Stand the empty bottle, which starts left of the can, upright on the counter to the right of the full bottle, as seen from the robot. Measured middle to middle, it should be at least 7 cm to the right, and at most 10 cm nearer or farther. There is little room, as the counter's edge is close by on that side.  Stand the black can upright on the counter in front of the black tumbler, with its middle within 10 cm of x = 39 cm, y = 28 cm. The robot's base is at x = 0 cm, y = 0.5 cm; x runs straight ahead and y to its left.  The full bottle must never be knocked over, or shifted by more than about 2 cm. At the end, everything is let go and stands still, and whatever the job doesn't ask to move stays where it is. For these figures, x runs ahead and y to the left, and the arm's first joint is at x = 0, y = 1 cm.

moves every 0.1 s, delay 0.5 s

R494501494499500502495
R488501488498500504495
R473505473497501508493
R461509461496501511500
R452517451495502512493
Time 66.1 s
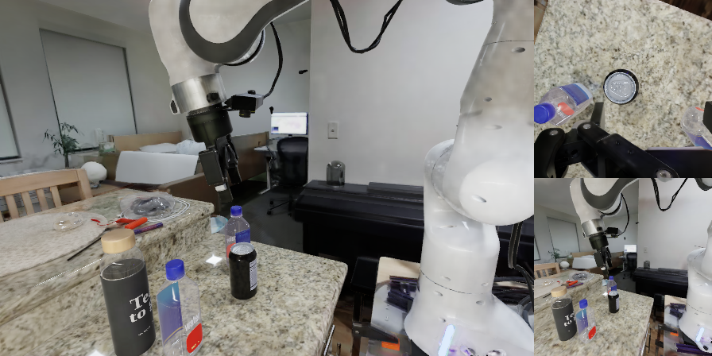C514 R484540377525596510492512401087e583445354

R447523446495502512495
R450528450494502512492
R454530456494503511495
R466527470495503509500
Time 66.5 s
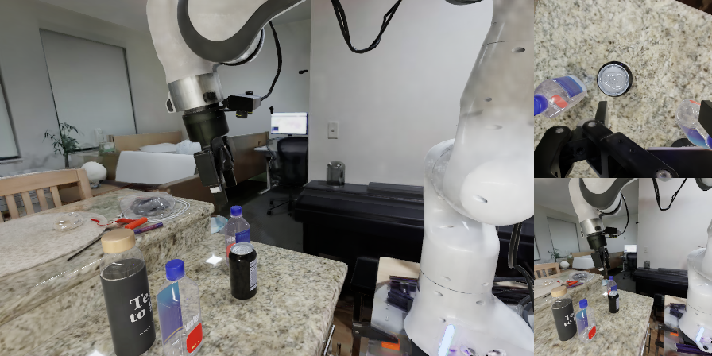C514 R478541372519598508492510401079e581445354

R476524480496503507500
R487516489497503504500
R494508494498502503500
R498503496498502502500
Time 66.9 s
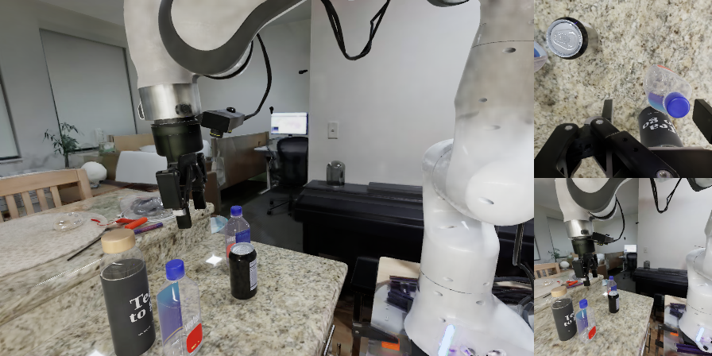C514 R464548356506600504492504400070e576445355

R500500497
R501500497
R501500498
R501500498
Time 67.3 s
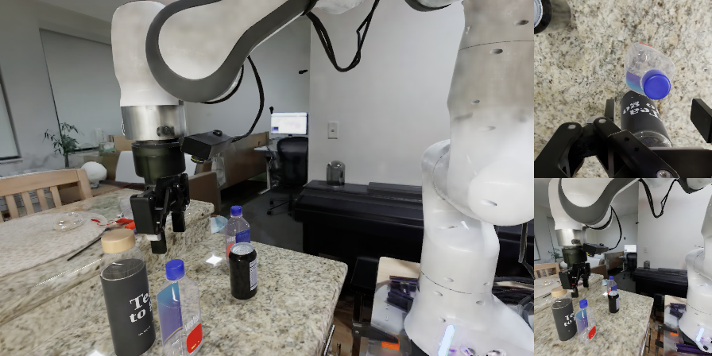C514 R458554352501600501491501400070e571446355

hold
R502499500
R502499500
R502498500
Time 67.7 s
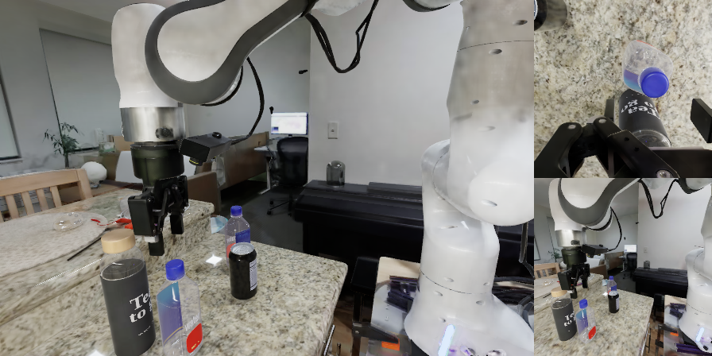C514 R458554352501600500490500401070e570446356

hold
hold
hold
hold
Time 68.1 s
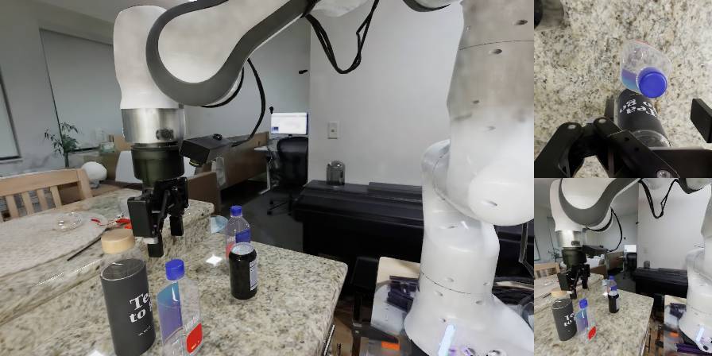C514 R458554351500600499489499401070e571446355

hold
hold
R502505498500500500490
R505508495500500500490
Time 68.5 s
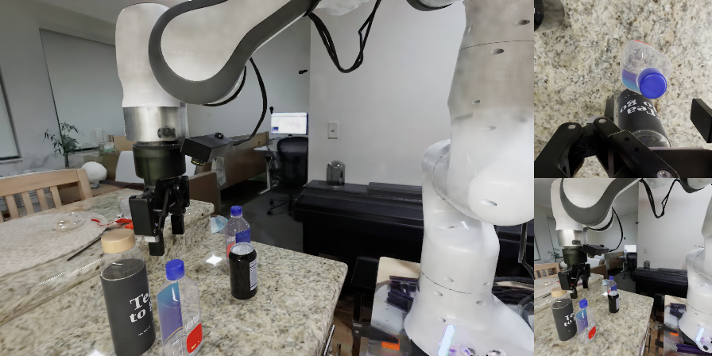C514 R458554351500600500489500401070e571446355

R505514495500500500493
R504518496
R502520498
R500520499
R498518499
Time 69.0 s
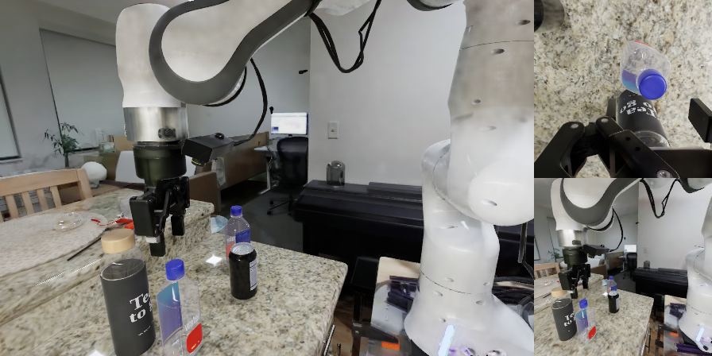C514 R459555351500600500489500401059e572446355

R496516499
R496515499
R496514500
R496514500
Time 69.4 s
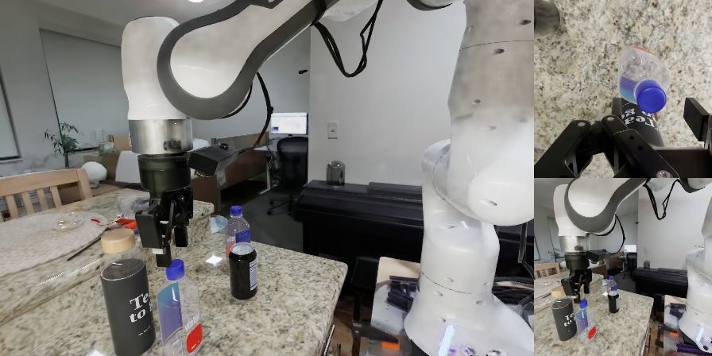C514 R461559350500600500489500401059e571446355

R496514500
R495511500
R495508500
R495505500
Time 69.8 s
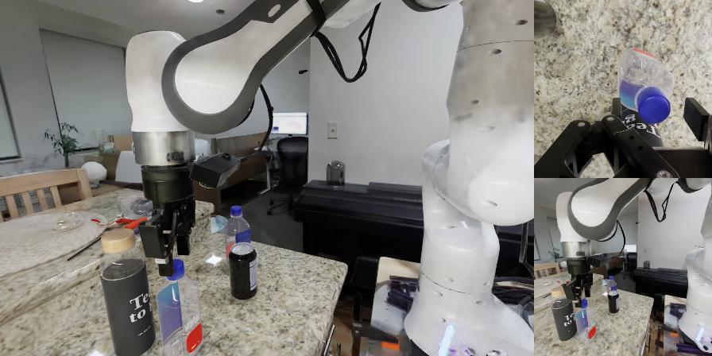C514 R461563350499600499489499401059e570446355

R495504501
R496503501
R496503501
R496502501
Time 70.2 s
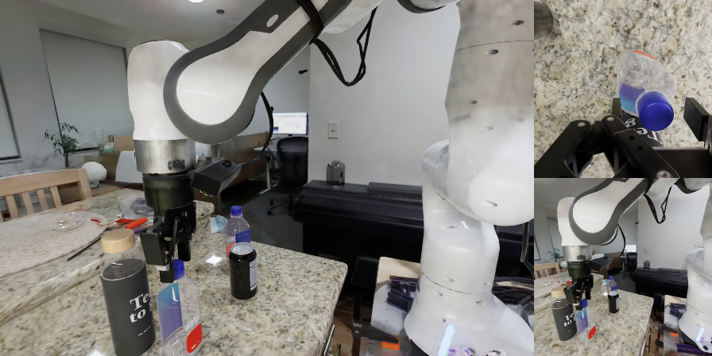C514 R461565350500600499488499401059e569446356

R496501501
R497500501
R497499501
hold
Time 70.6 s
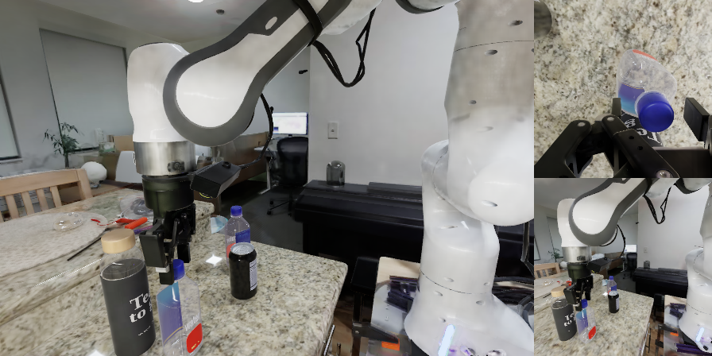C514 R461566350500600499489499401059e568446356

hold
hold
hold
hold
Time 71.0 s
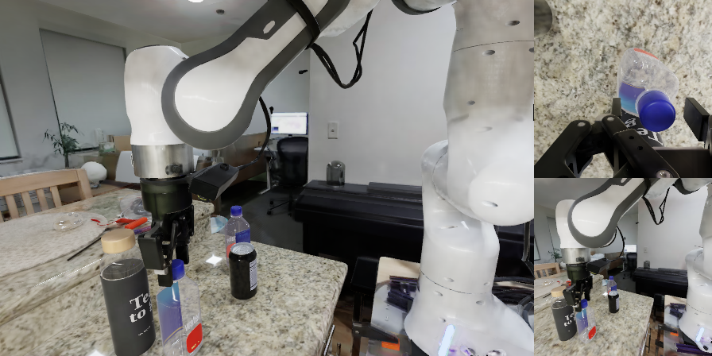C514 R460567350500600500489500401059e567447356

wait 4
R502500500500500499460
R502500500500500499460
R502500499500500499460
R502500499500500499460
R501500499500500499464
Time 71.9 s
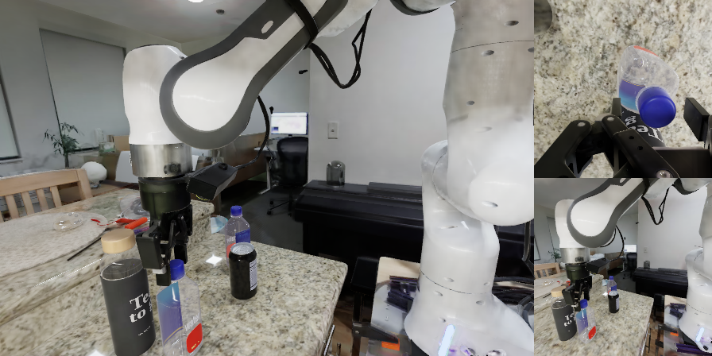C514 R459566350499600500489500401059e567447356

R501500500500500500470
R501500500500500500470
R501500500500500500470
hold
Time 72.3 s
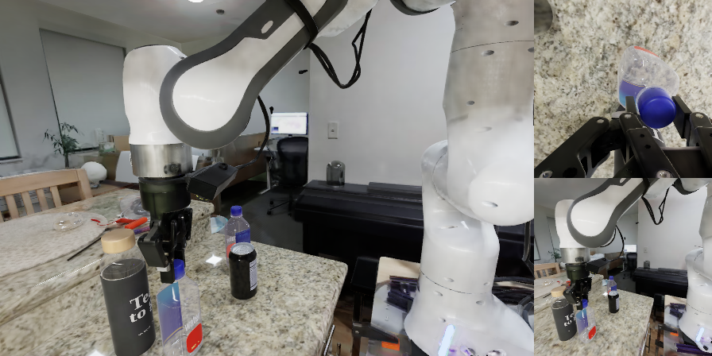C514 R459567350500600500489500401030e567447356

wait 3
R501491500
R502482500
R515476501
R528471501500502501490
R551472505500503501490
R571475509499505502490
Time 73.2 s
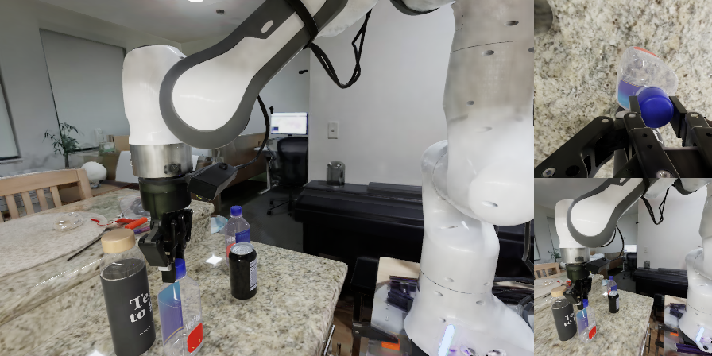C514 R460567350500600500489500401030e567447356

R585480518499506502490
R592484525499506503490
R591488535499506504490
R587491542499506504490
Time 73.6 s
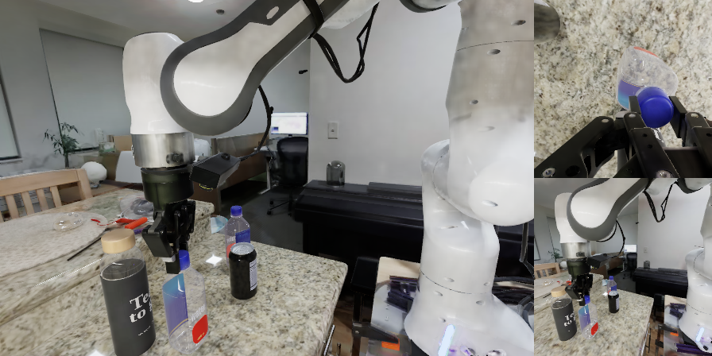C514 R464561351502600501488501401030e575446354

R577494551499506505490
R569496559499507505490
R554498570499507505490
R543499579500507504490
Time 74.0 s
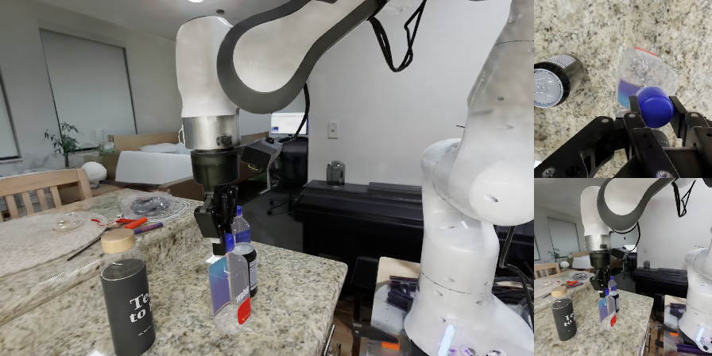C514 R487556358504600501480502402030e595446350

R527500584501506503490
R514501586501506502490
R497502587501506502490
R482503589501505502490
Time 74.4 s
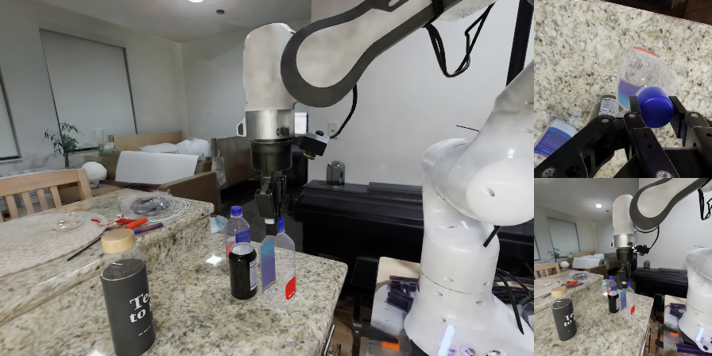C514 R508555374503600499471500404030e615450346

R467506590501504501490
R457509590501504500490
R452512582
R450515575501501499490
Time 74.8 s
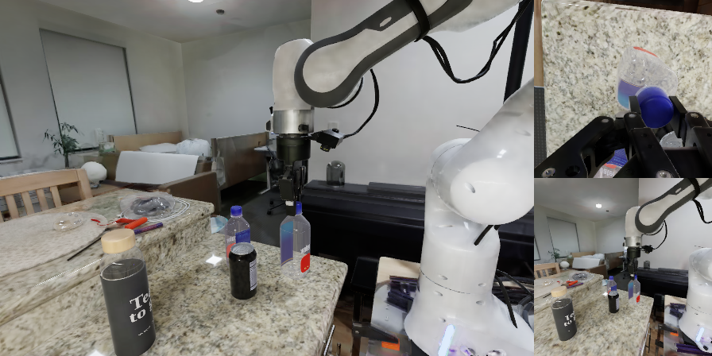C514 R516555398501600499462499408030e615451345

R457517557
R464518543
R475513527
R483507516500498503490
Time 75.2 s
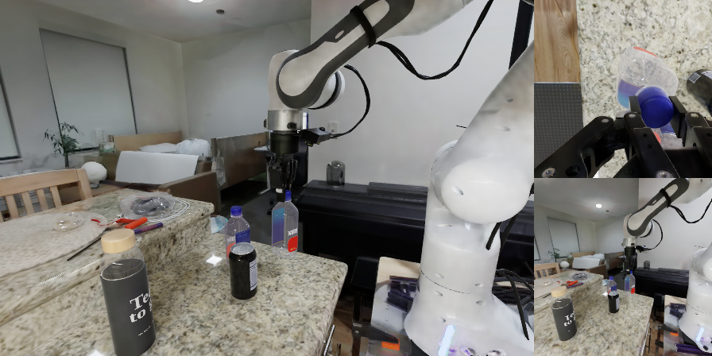C514 R508555421499600499456499410030e599446354

R488501510500498504490
R491498507500499504490
R492498506500499505490
R493499505500499504490
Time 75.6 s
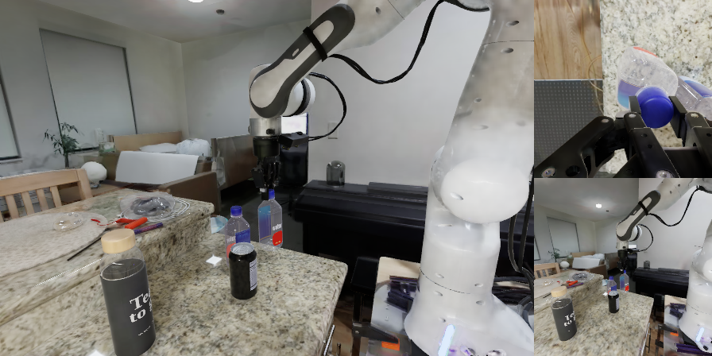C514 R500561434503600500455501411030e583445363

R495499505500499503490
R497500503
R497501502
R497501500
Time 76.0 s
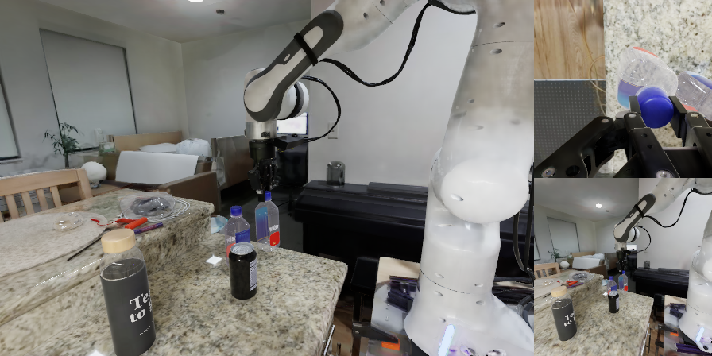C514 R498561435503600500455501411030e580445365

R498501499
hold
hold
hold
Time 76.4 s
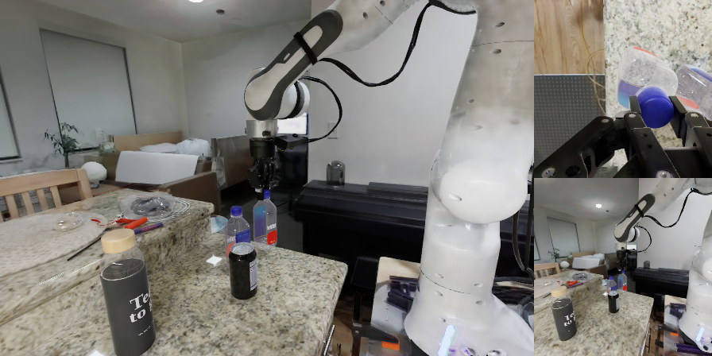C514 R497561436500600500455500411030e580445365

hold
R501504500
R501508500
R500511500
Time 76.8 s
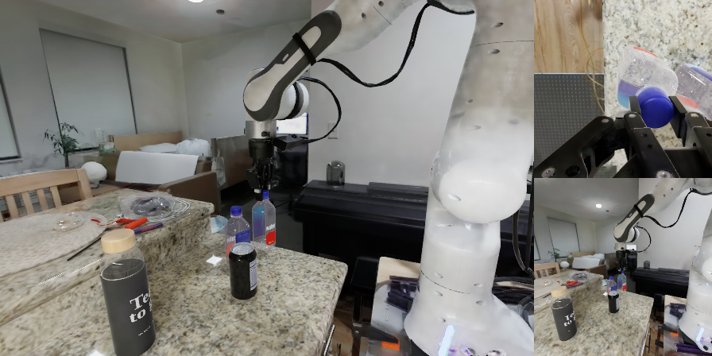C514 R496561436500600500456500410030e579445366

R501512499
R501513499
R502512498
R502510497
R503508497
R503506497500499501530
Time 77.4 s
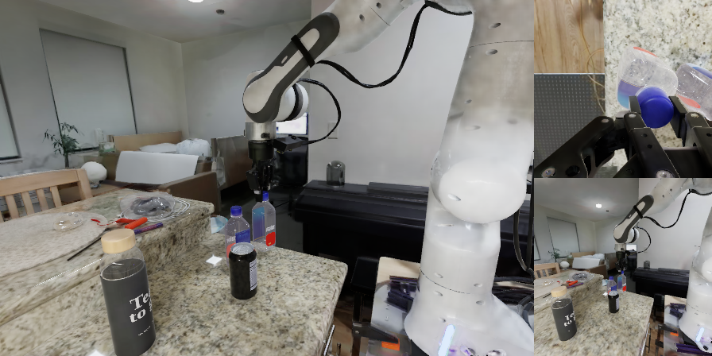C514 R496563437501600500455500411030e578445366

R503504497500499501530
R503503497500499501530
R503502497500500501522
R504502496500500501512
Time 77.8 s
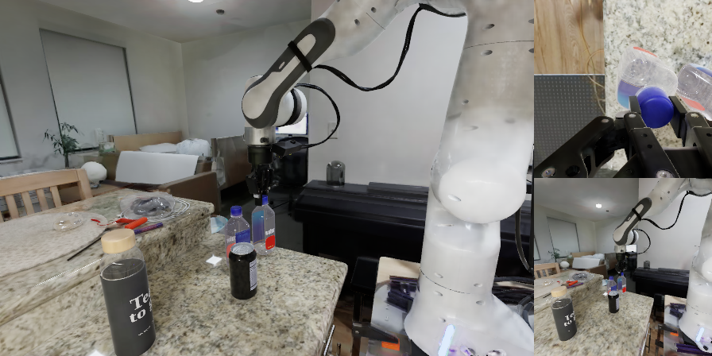C514 R496566437501600500455500411030e577445367

R504502496
R503500497
R503498498
R502497499
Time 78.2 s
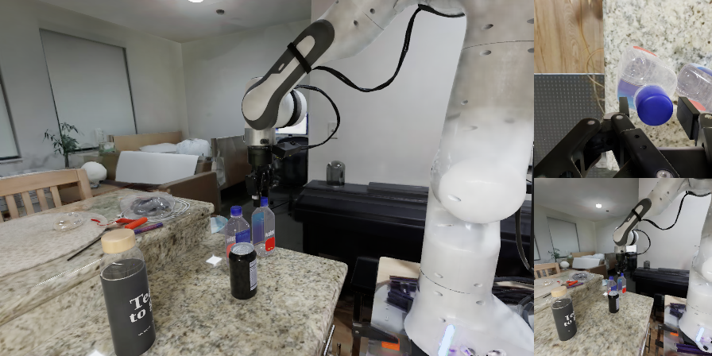C514 R496566437500600500455500410052e576446367

R501497499
R501498499
hold
hold
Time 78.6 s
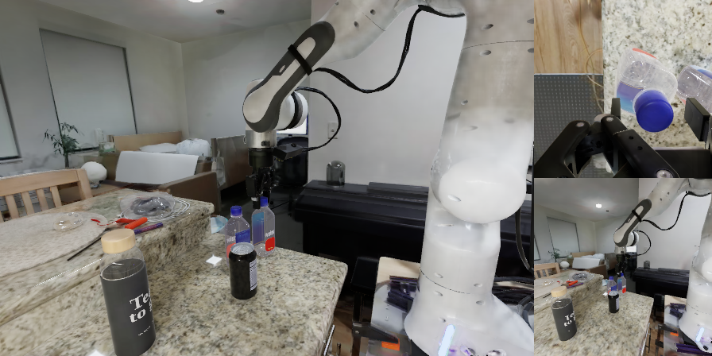C514 R496567436500600500455500410060e577445367

hold
hold
hold
hold
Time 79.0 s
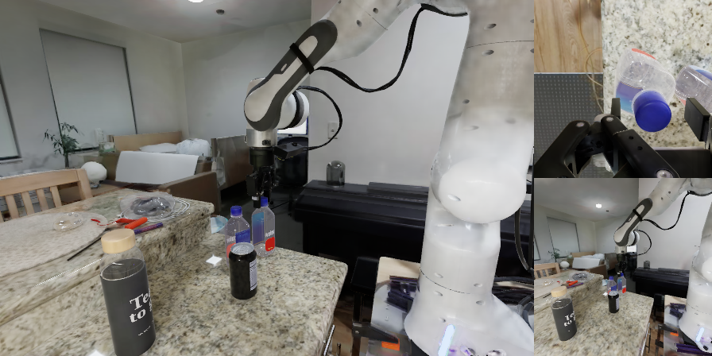C514 R497566436499600500456500410060e578445367

R499491500
R499481500
R498471495500501499500
R498464490500502499500
R493468469499506498508
R489475451499510497508
R484488431499514497514
R483498418500516497508
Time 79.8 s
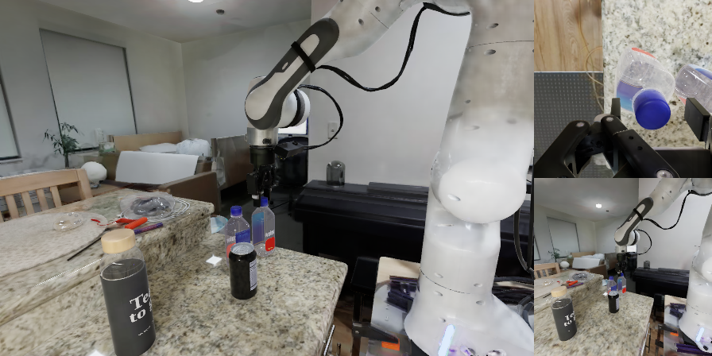C514 R496564436498600500455500410060e579445365

R485508413500517497513
R486513414500518498507
R488519425500518499509
R488523436500517500500
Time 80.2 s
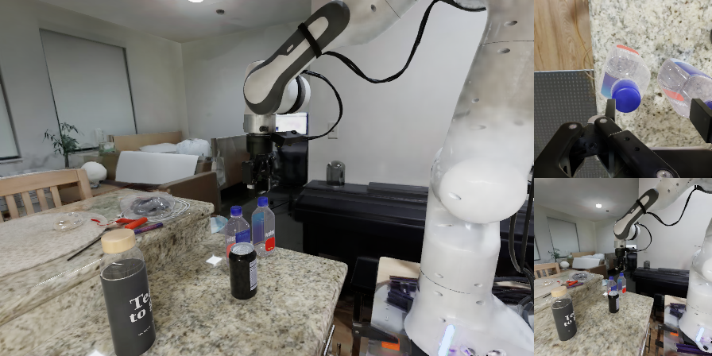C514 R492556427498600500450499413070e584444361

R492525456500514500500
R494524472501512500500
R496517486501508499500
R496511494500506499500
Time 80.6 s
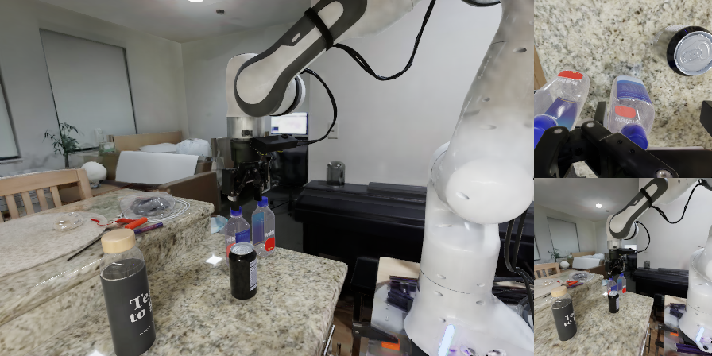C514 R486559401500600499438499422084e586444357

R496506497500504499500
R495503498500503499500
R496502498
R496502498
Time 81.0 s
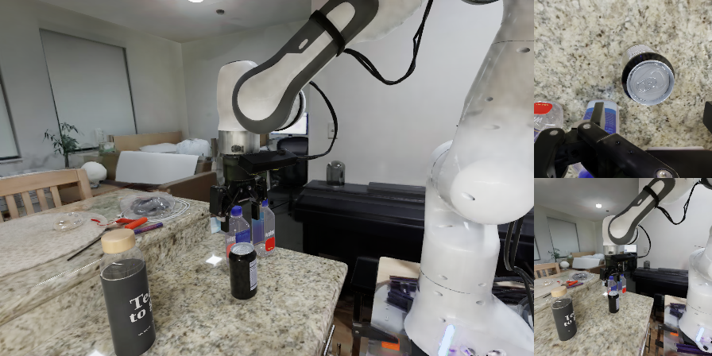C514 R485565390499600500431499428087e586444355

R496502498
R495501498
R496500499
R497499500
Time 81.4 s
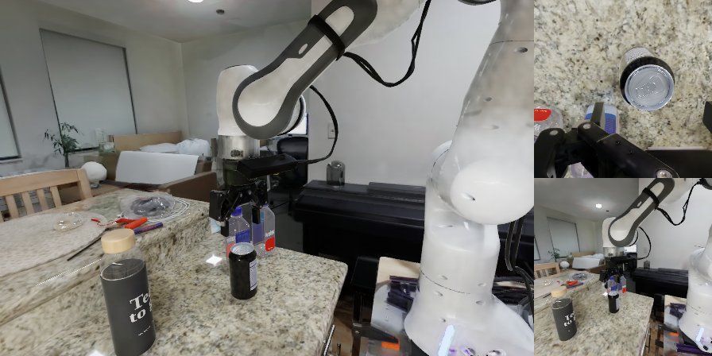C514 R485567389500600500429500429087e585444355

hold
hold
hold
hold
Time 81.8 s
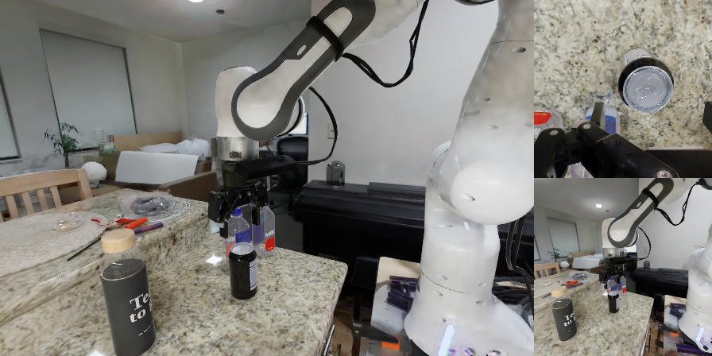C514 R485567389500600500428500431087e585444355

hold
R504514500
R506525500
R506529500
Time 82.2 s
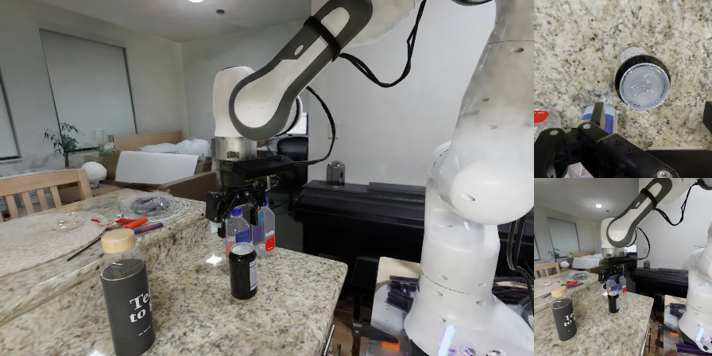C514 R484568389500600500428500431087e583444356

R505531500
R504528501
R503524501
R502521501
R502517501
R502515501
R502513501
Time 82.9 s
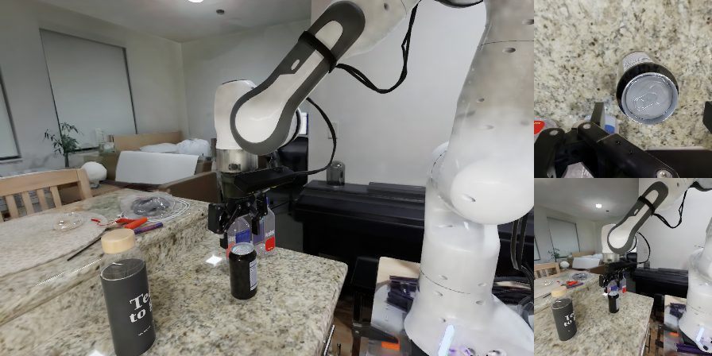C514 R485576388501600499428500431087e579445358

R503512501
R503512501
R503510501
R503507501
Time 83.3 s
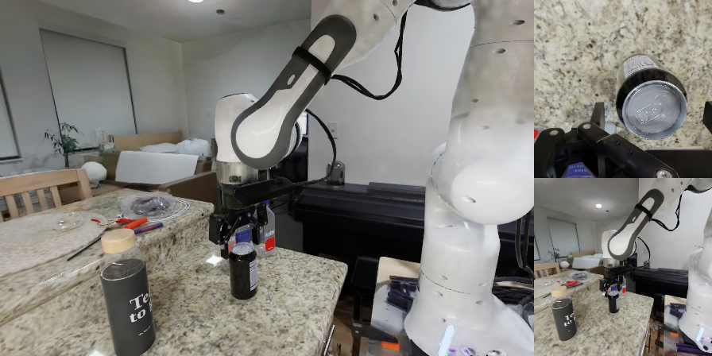C514 R485581388501600499428500431087e575445359

R503505501
R503503501
R503502502
R503502501
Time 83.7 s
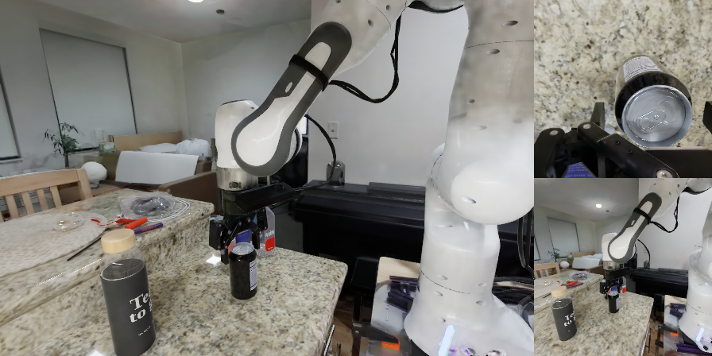C514 R485584388501600499428500431087e573445360

R503501501
R502500501
R501499501
R501498501
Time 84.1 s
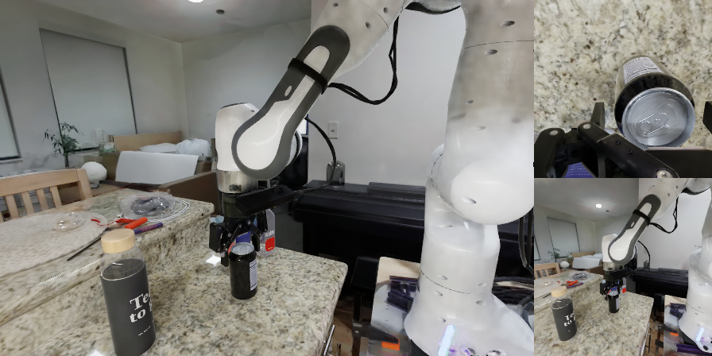C514 R485585388501600499428500431087e572446361

R501498501
R501498501
R501498501
R501498501
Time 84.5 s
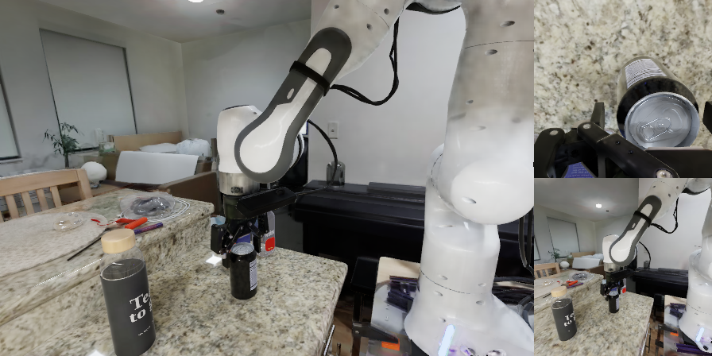C514 R485585388501600500428500431087e573446361

R501498501
hold
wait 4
R500500500500500500460
R500500500500500500460
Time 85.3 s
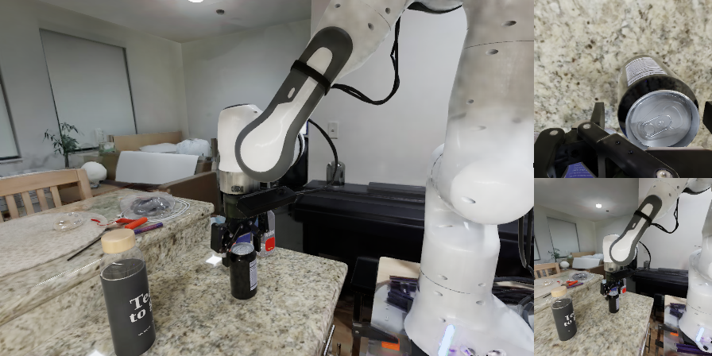C514 R485585389500600500428500431087e573446360

R500500500500500500460
R500500500500500500460
R500501500500500500460
R500500500500500500460
R500500500500500500460
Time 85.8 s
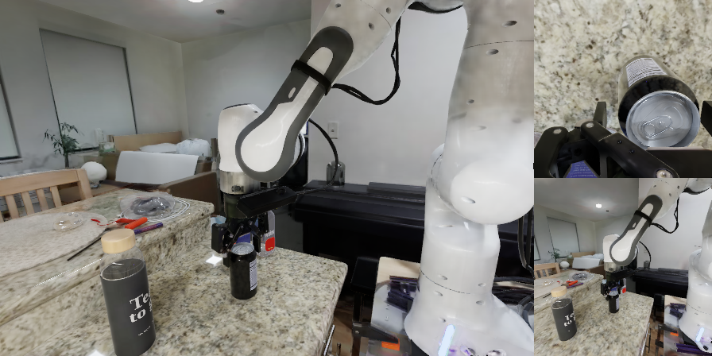C514 R485585389500600500428500431074e573445360

hold
hold
hold
hold
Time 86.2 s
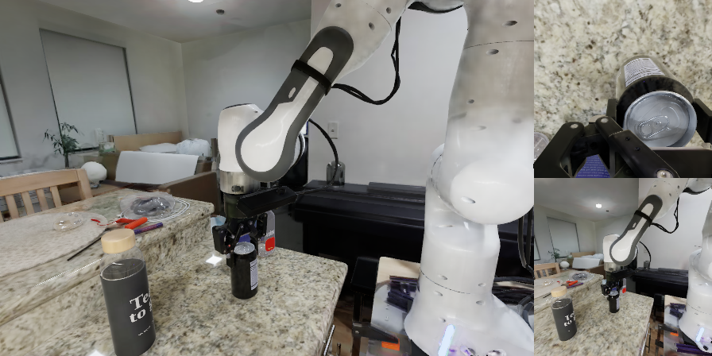C514 R485585389500600500428500431067e574445360

R500492500
R500484499
R497476488
R494468478
R488466456
R482467438
R477474423
R475480415
R473489414497501500490
R470495416497501500490
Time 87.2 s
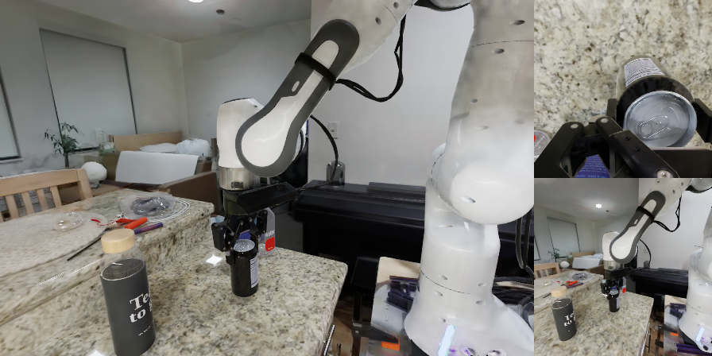C514 R485580385500600501428501431067e576445358

R469502425496502499490
R468508432496502498490
R471512450496501498490
R475515464497501498490
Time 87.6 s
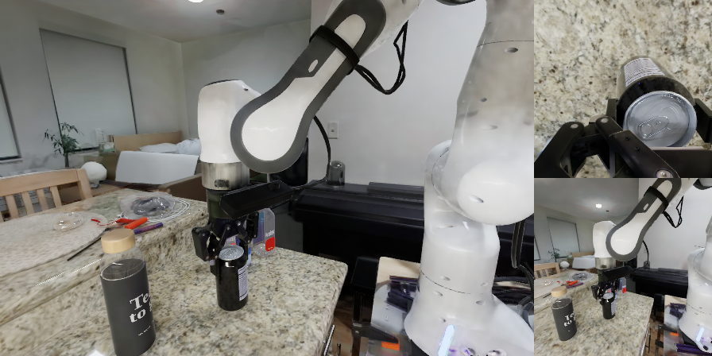C514 R479575363499600503429502430067e579445354

R480511479
R483506487
R485501491
R486498492
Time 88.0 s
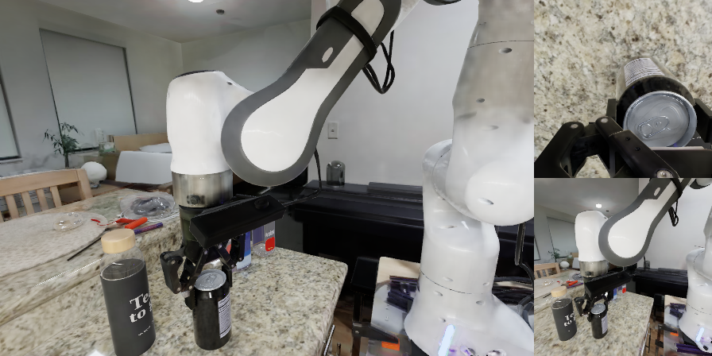C514 R475576344499600502428501430067e575445352

R487497492
R489498493
R493500495
R497501498
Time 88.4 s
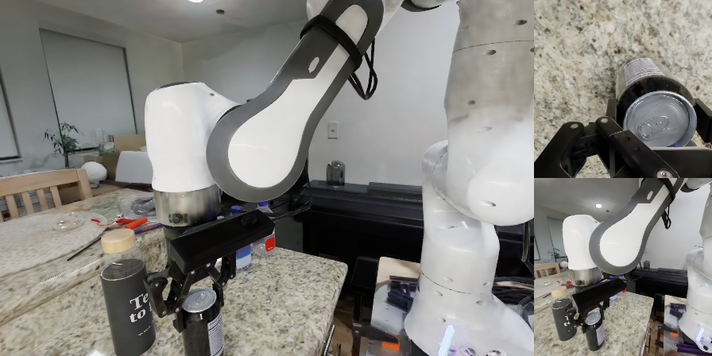C514 R472580339502600501428502431067e568447354

hold
hold
hold
hold
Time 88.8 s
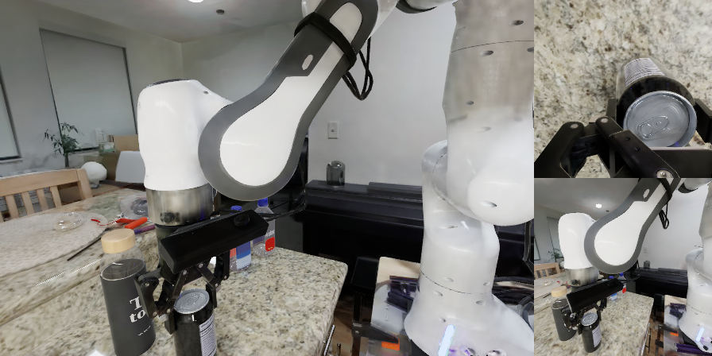C514 R469579338500600500428500431067e567447354

hold
hold
R501504500
R501507500
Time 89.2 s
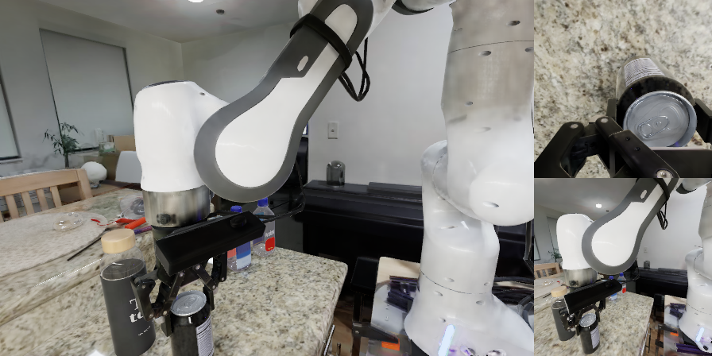C514 R469579337501600500427500431067e565447354

R501510500
R502513500
R502513501
R503513501
R503511501
R503509501
R503506501500500500521
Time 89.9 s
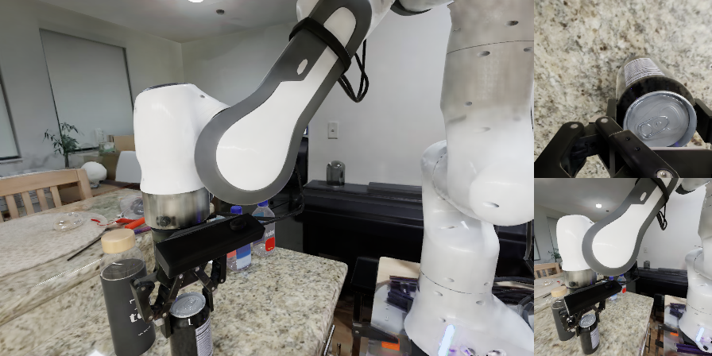C514 R468581337500600500428500431067e565447355

R503504501500500500521
R503503501500500500521
R504503501501500500513
R505503501
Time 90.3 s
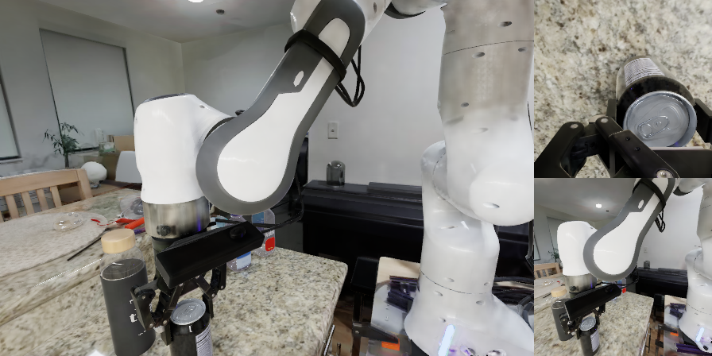C514 R468584337500600500428500431067e562448355

R505503501
R505503500
R504503500
R503501500
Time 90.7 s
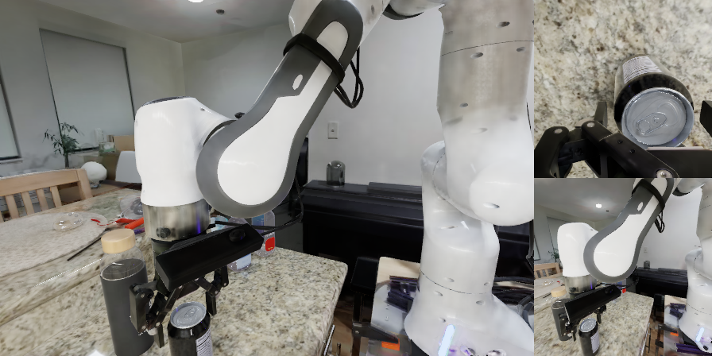C514 R468584337500600500428500431088e562448355

hold
hold
hold
hold
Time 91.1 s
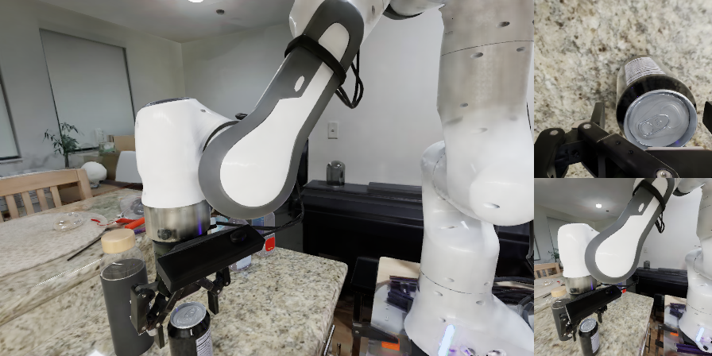C514 R469585337500600500428500431087e562448355

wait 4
R500492500
R500485500
R501468500
R502453500
R504444498
R503440497498499498500
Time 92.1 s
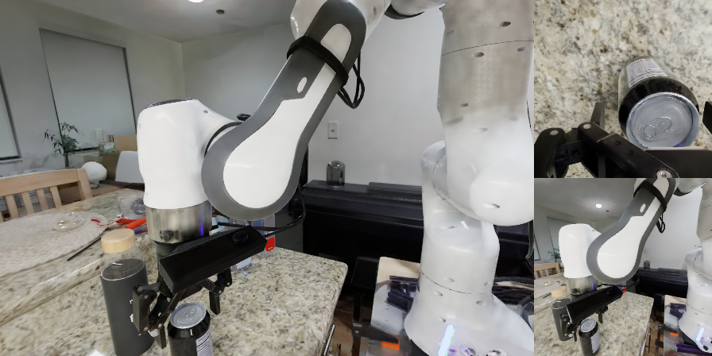C514 R469585337500600500428500431087e563448355

R504451496498498498500
R504462496497498497500
R504478496497498497500
R503490496496498496500
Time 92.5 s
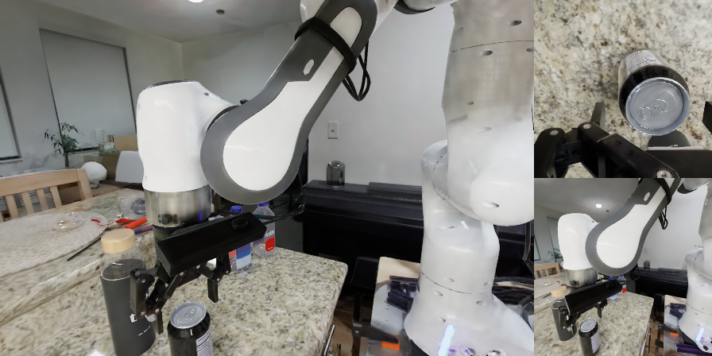C514 R468575339498600502427500432087e569447353

R502496496496498496500
R501499496496498496500
R501499496496498496500
R501499496497498496500
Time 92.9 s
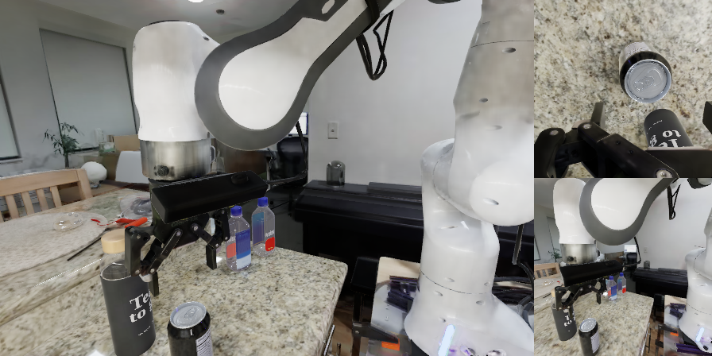C514 R468562339497600503426500432087e577445351

R499499497497498497500
R498499497498498498500
R497501498
R498502498
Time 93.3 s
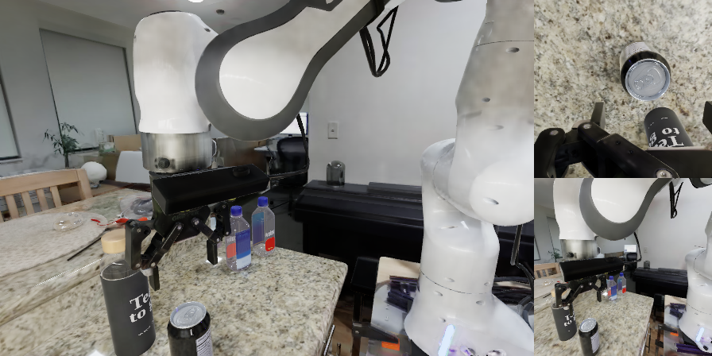C514 R469561338497600502426500432087e579445351

R499502499
hold
hold
hold
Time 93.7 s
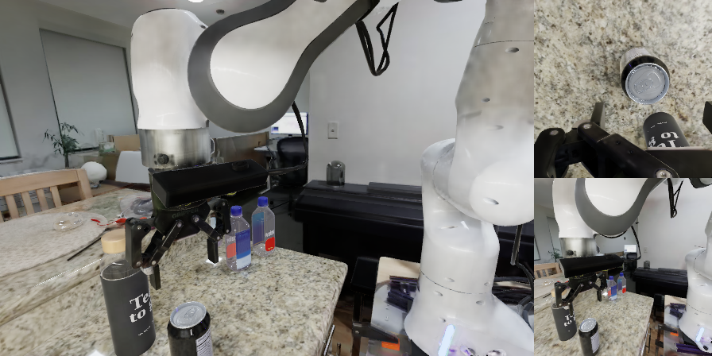C514 R469561338499600500428500431087e578445351

hold
hold
hold
hold
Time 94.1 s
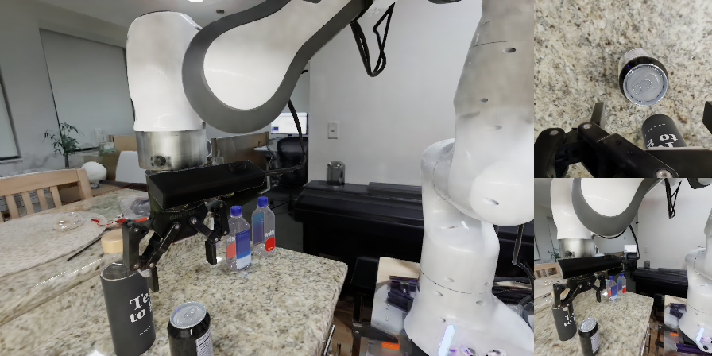C514 R469561337500600500428500431087e577445352

hold
hold
hold
hold
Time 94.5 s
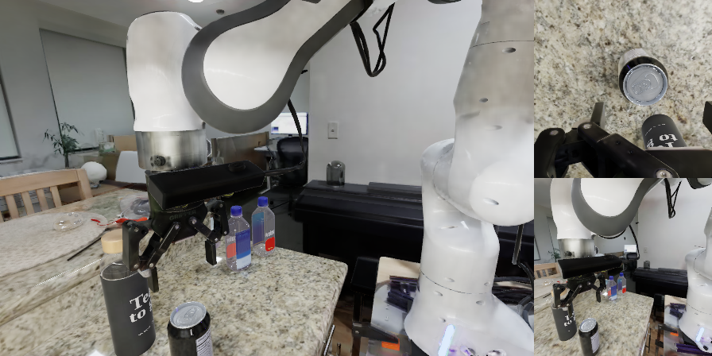C514 R469561337500600500428500431087e577445352

hold
hold
hold
hold
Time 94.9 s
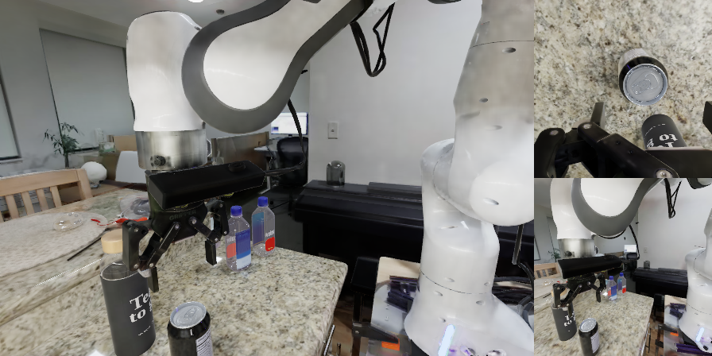C514 R469561337500600500428500431087e577445352

done
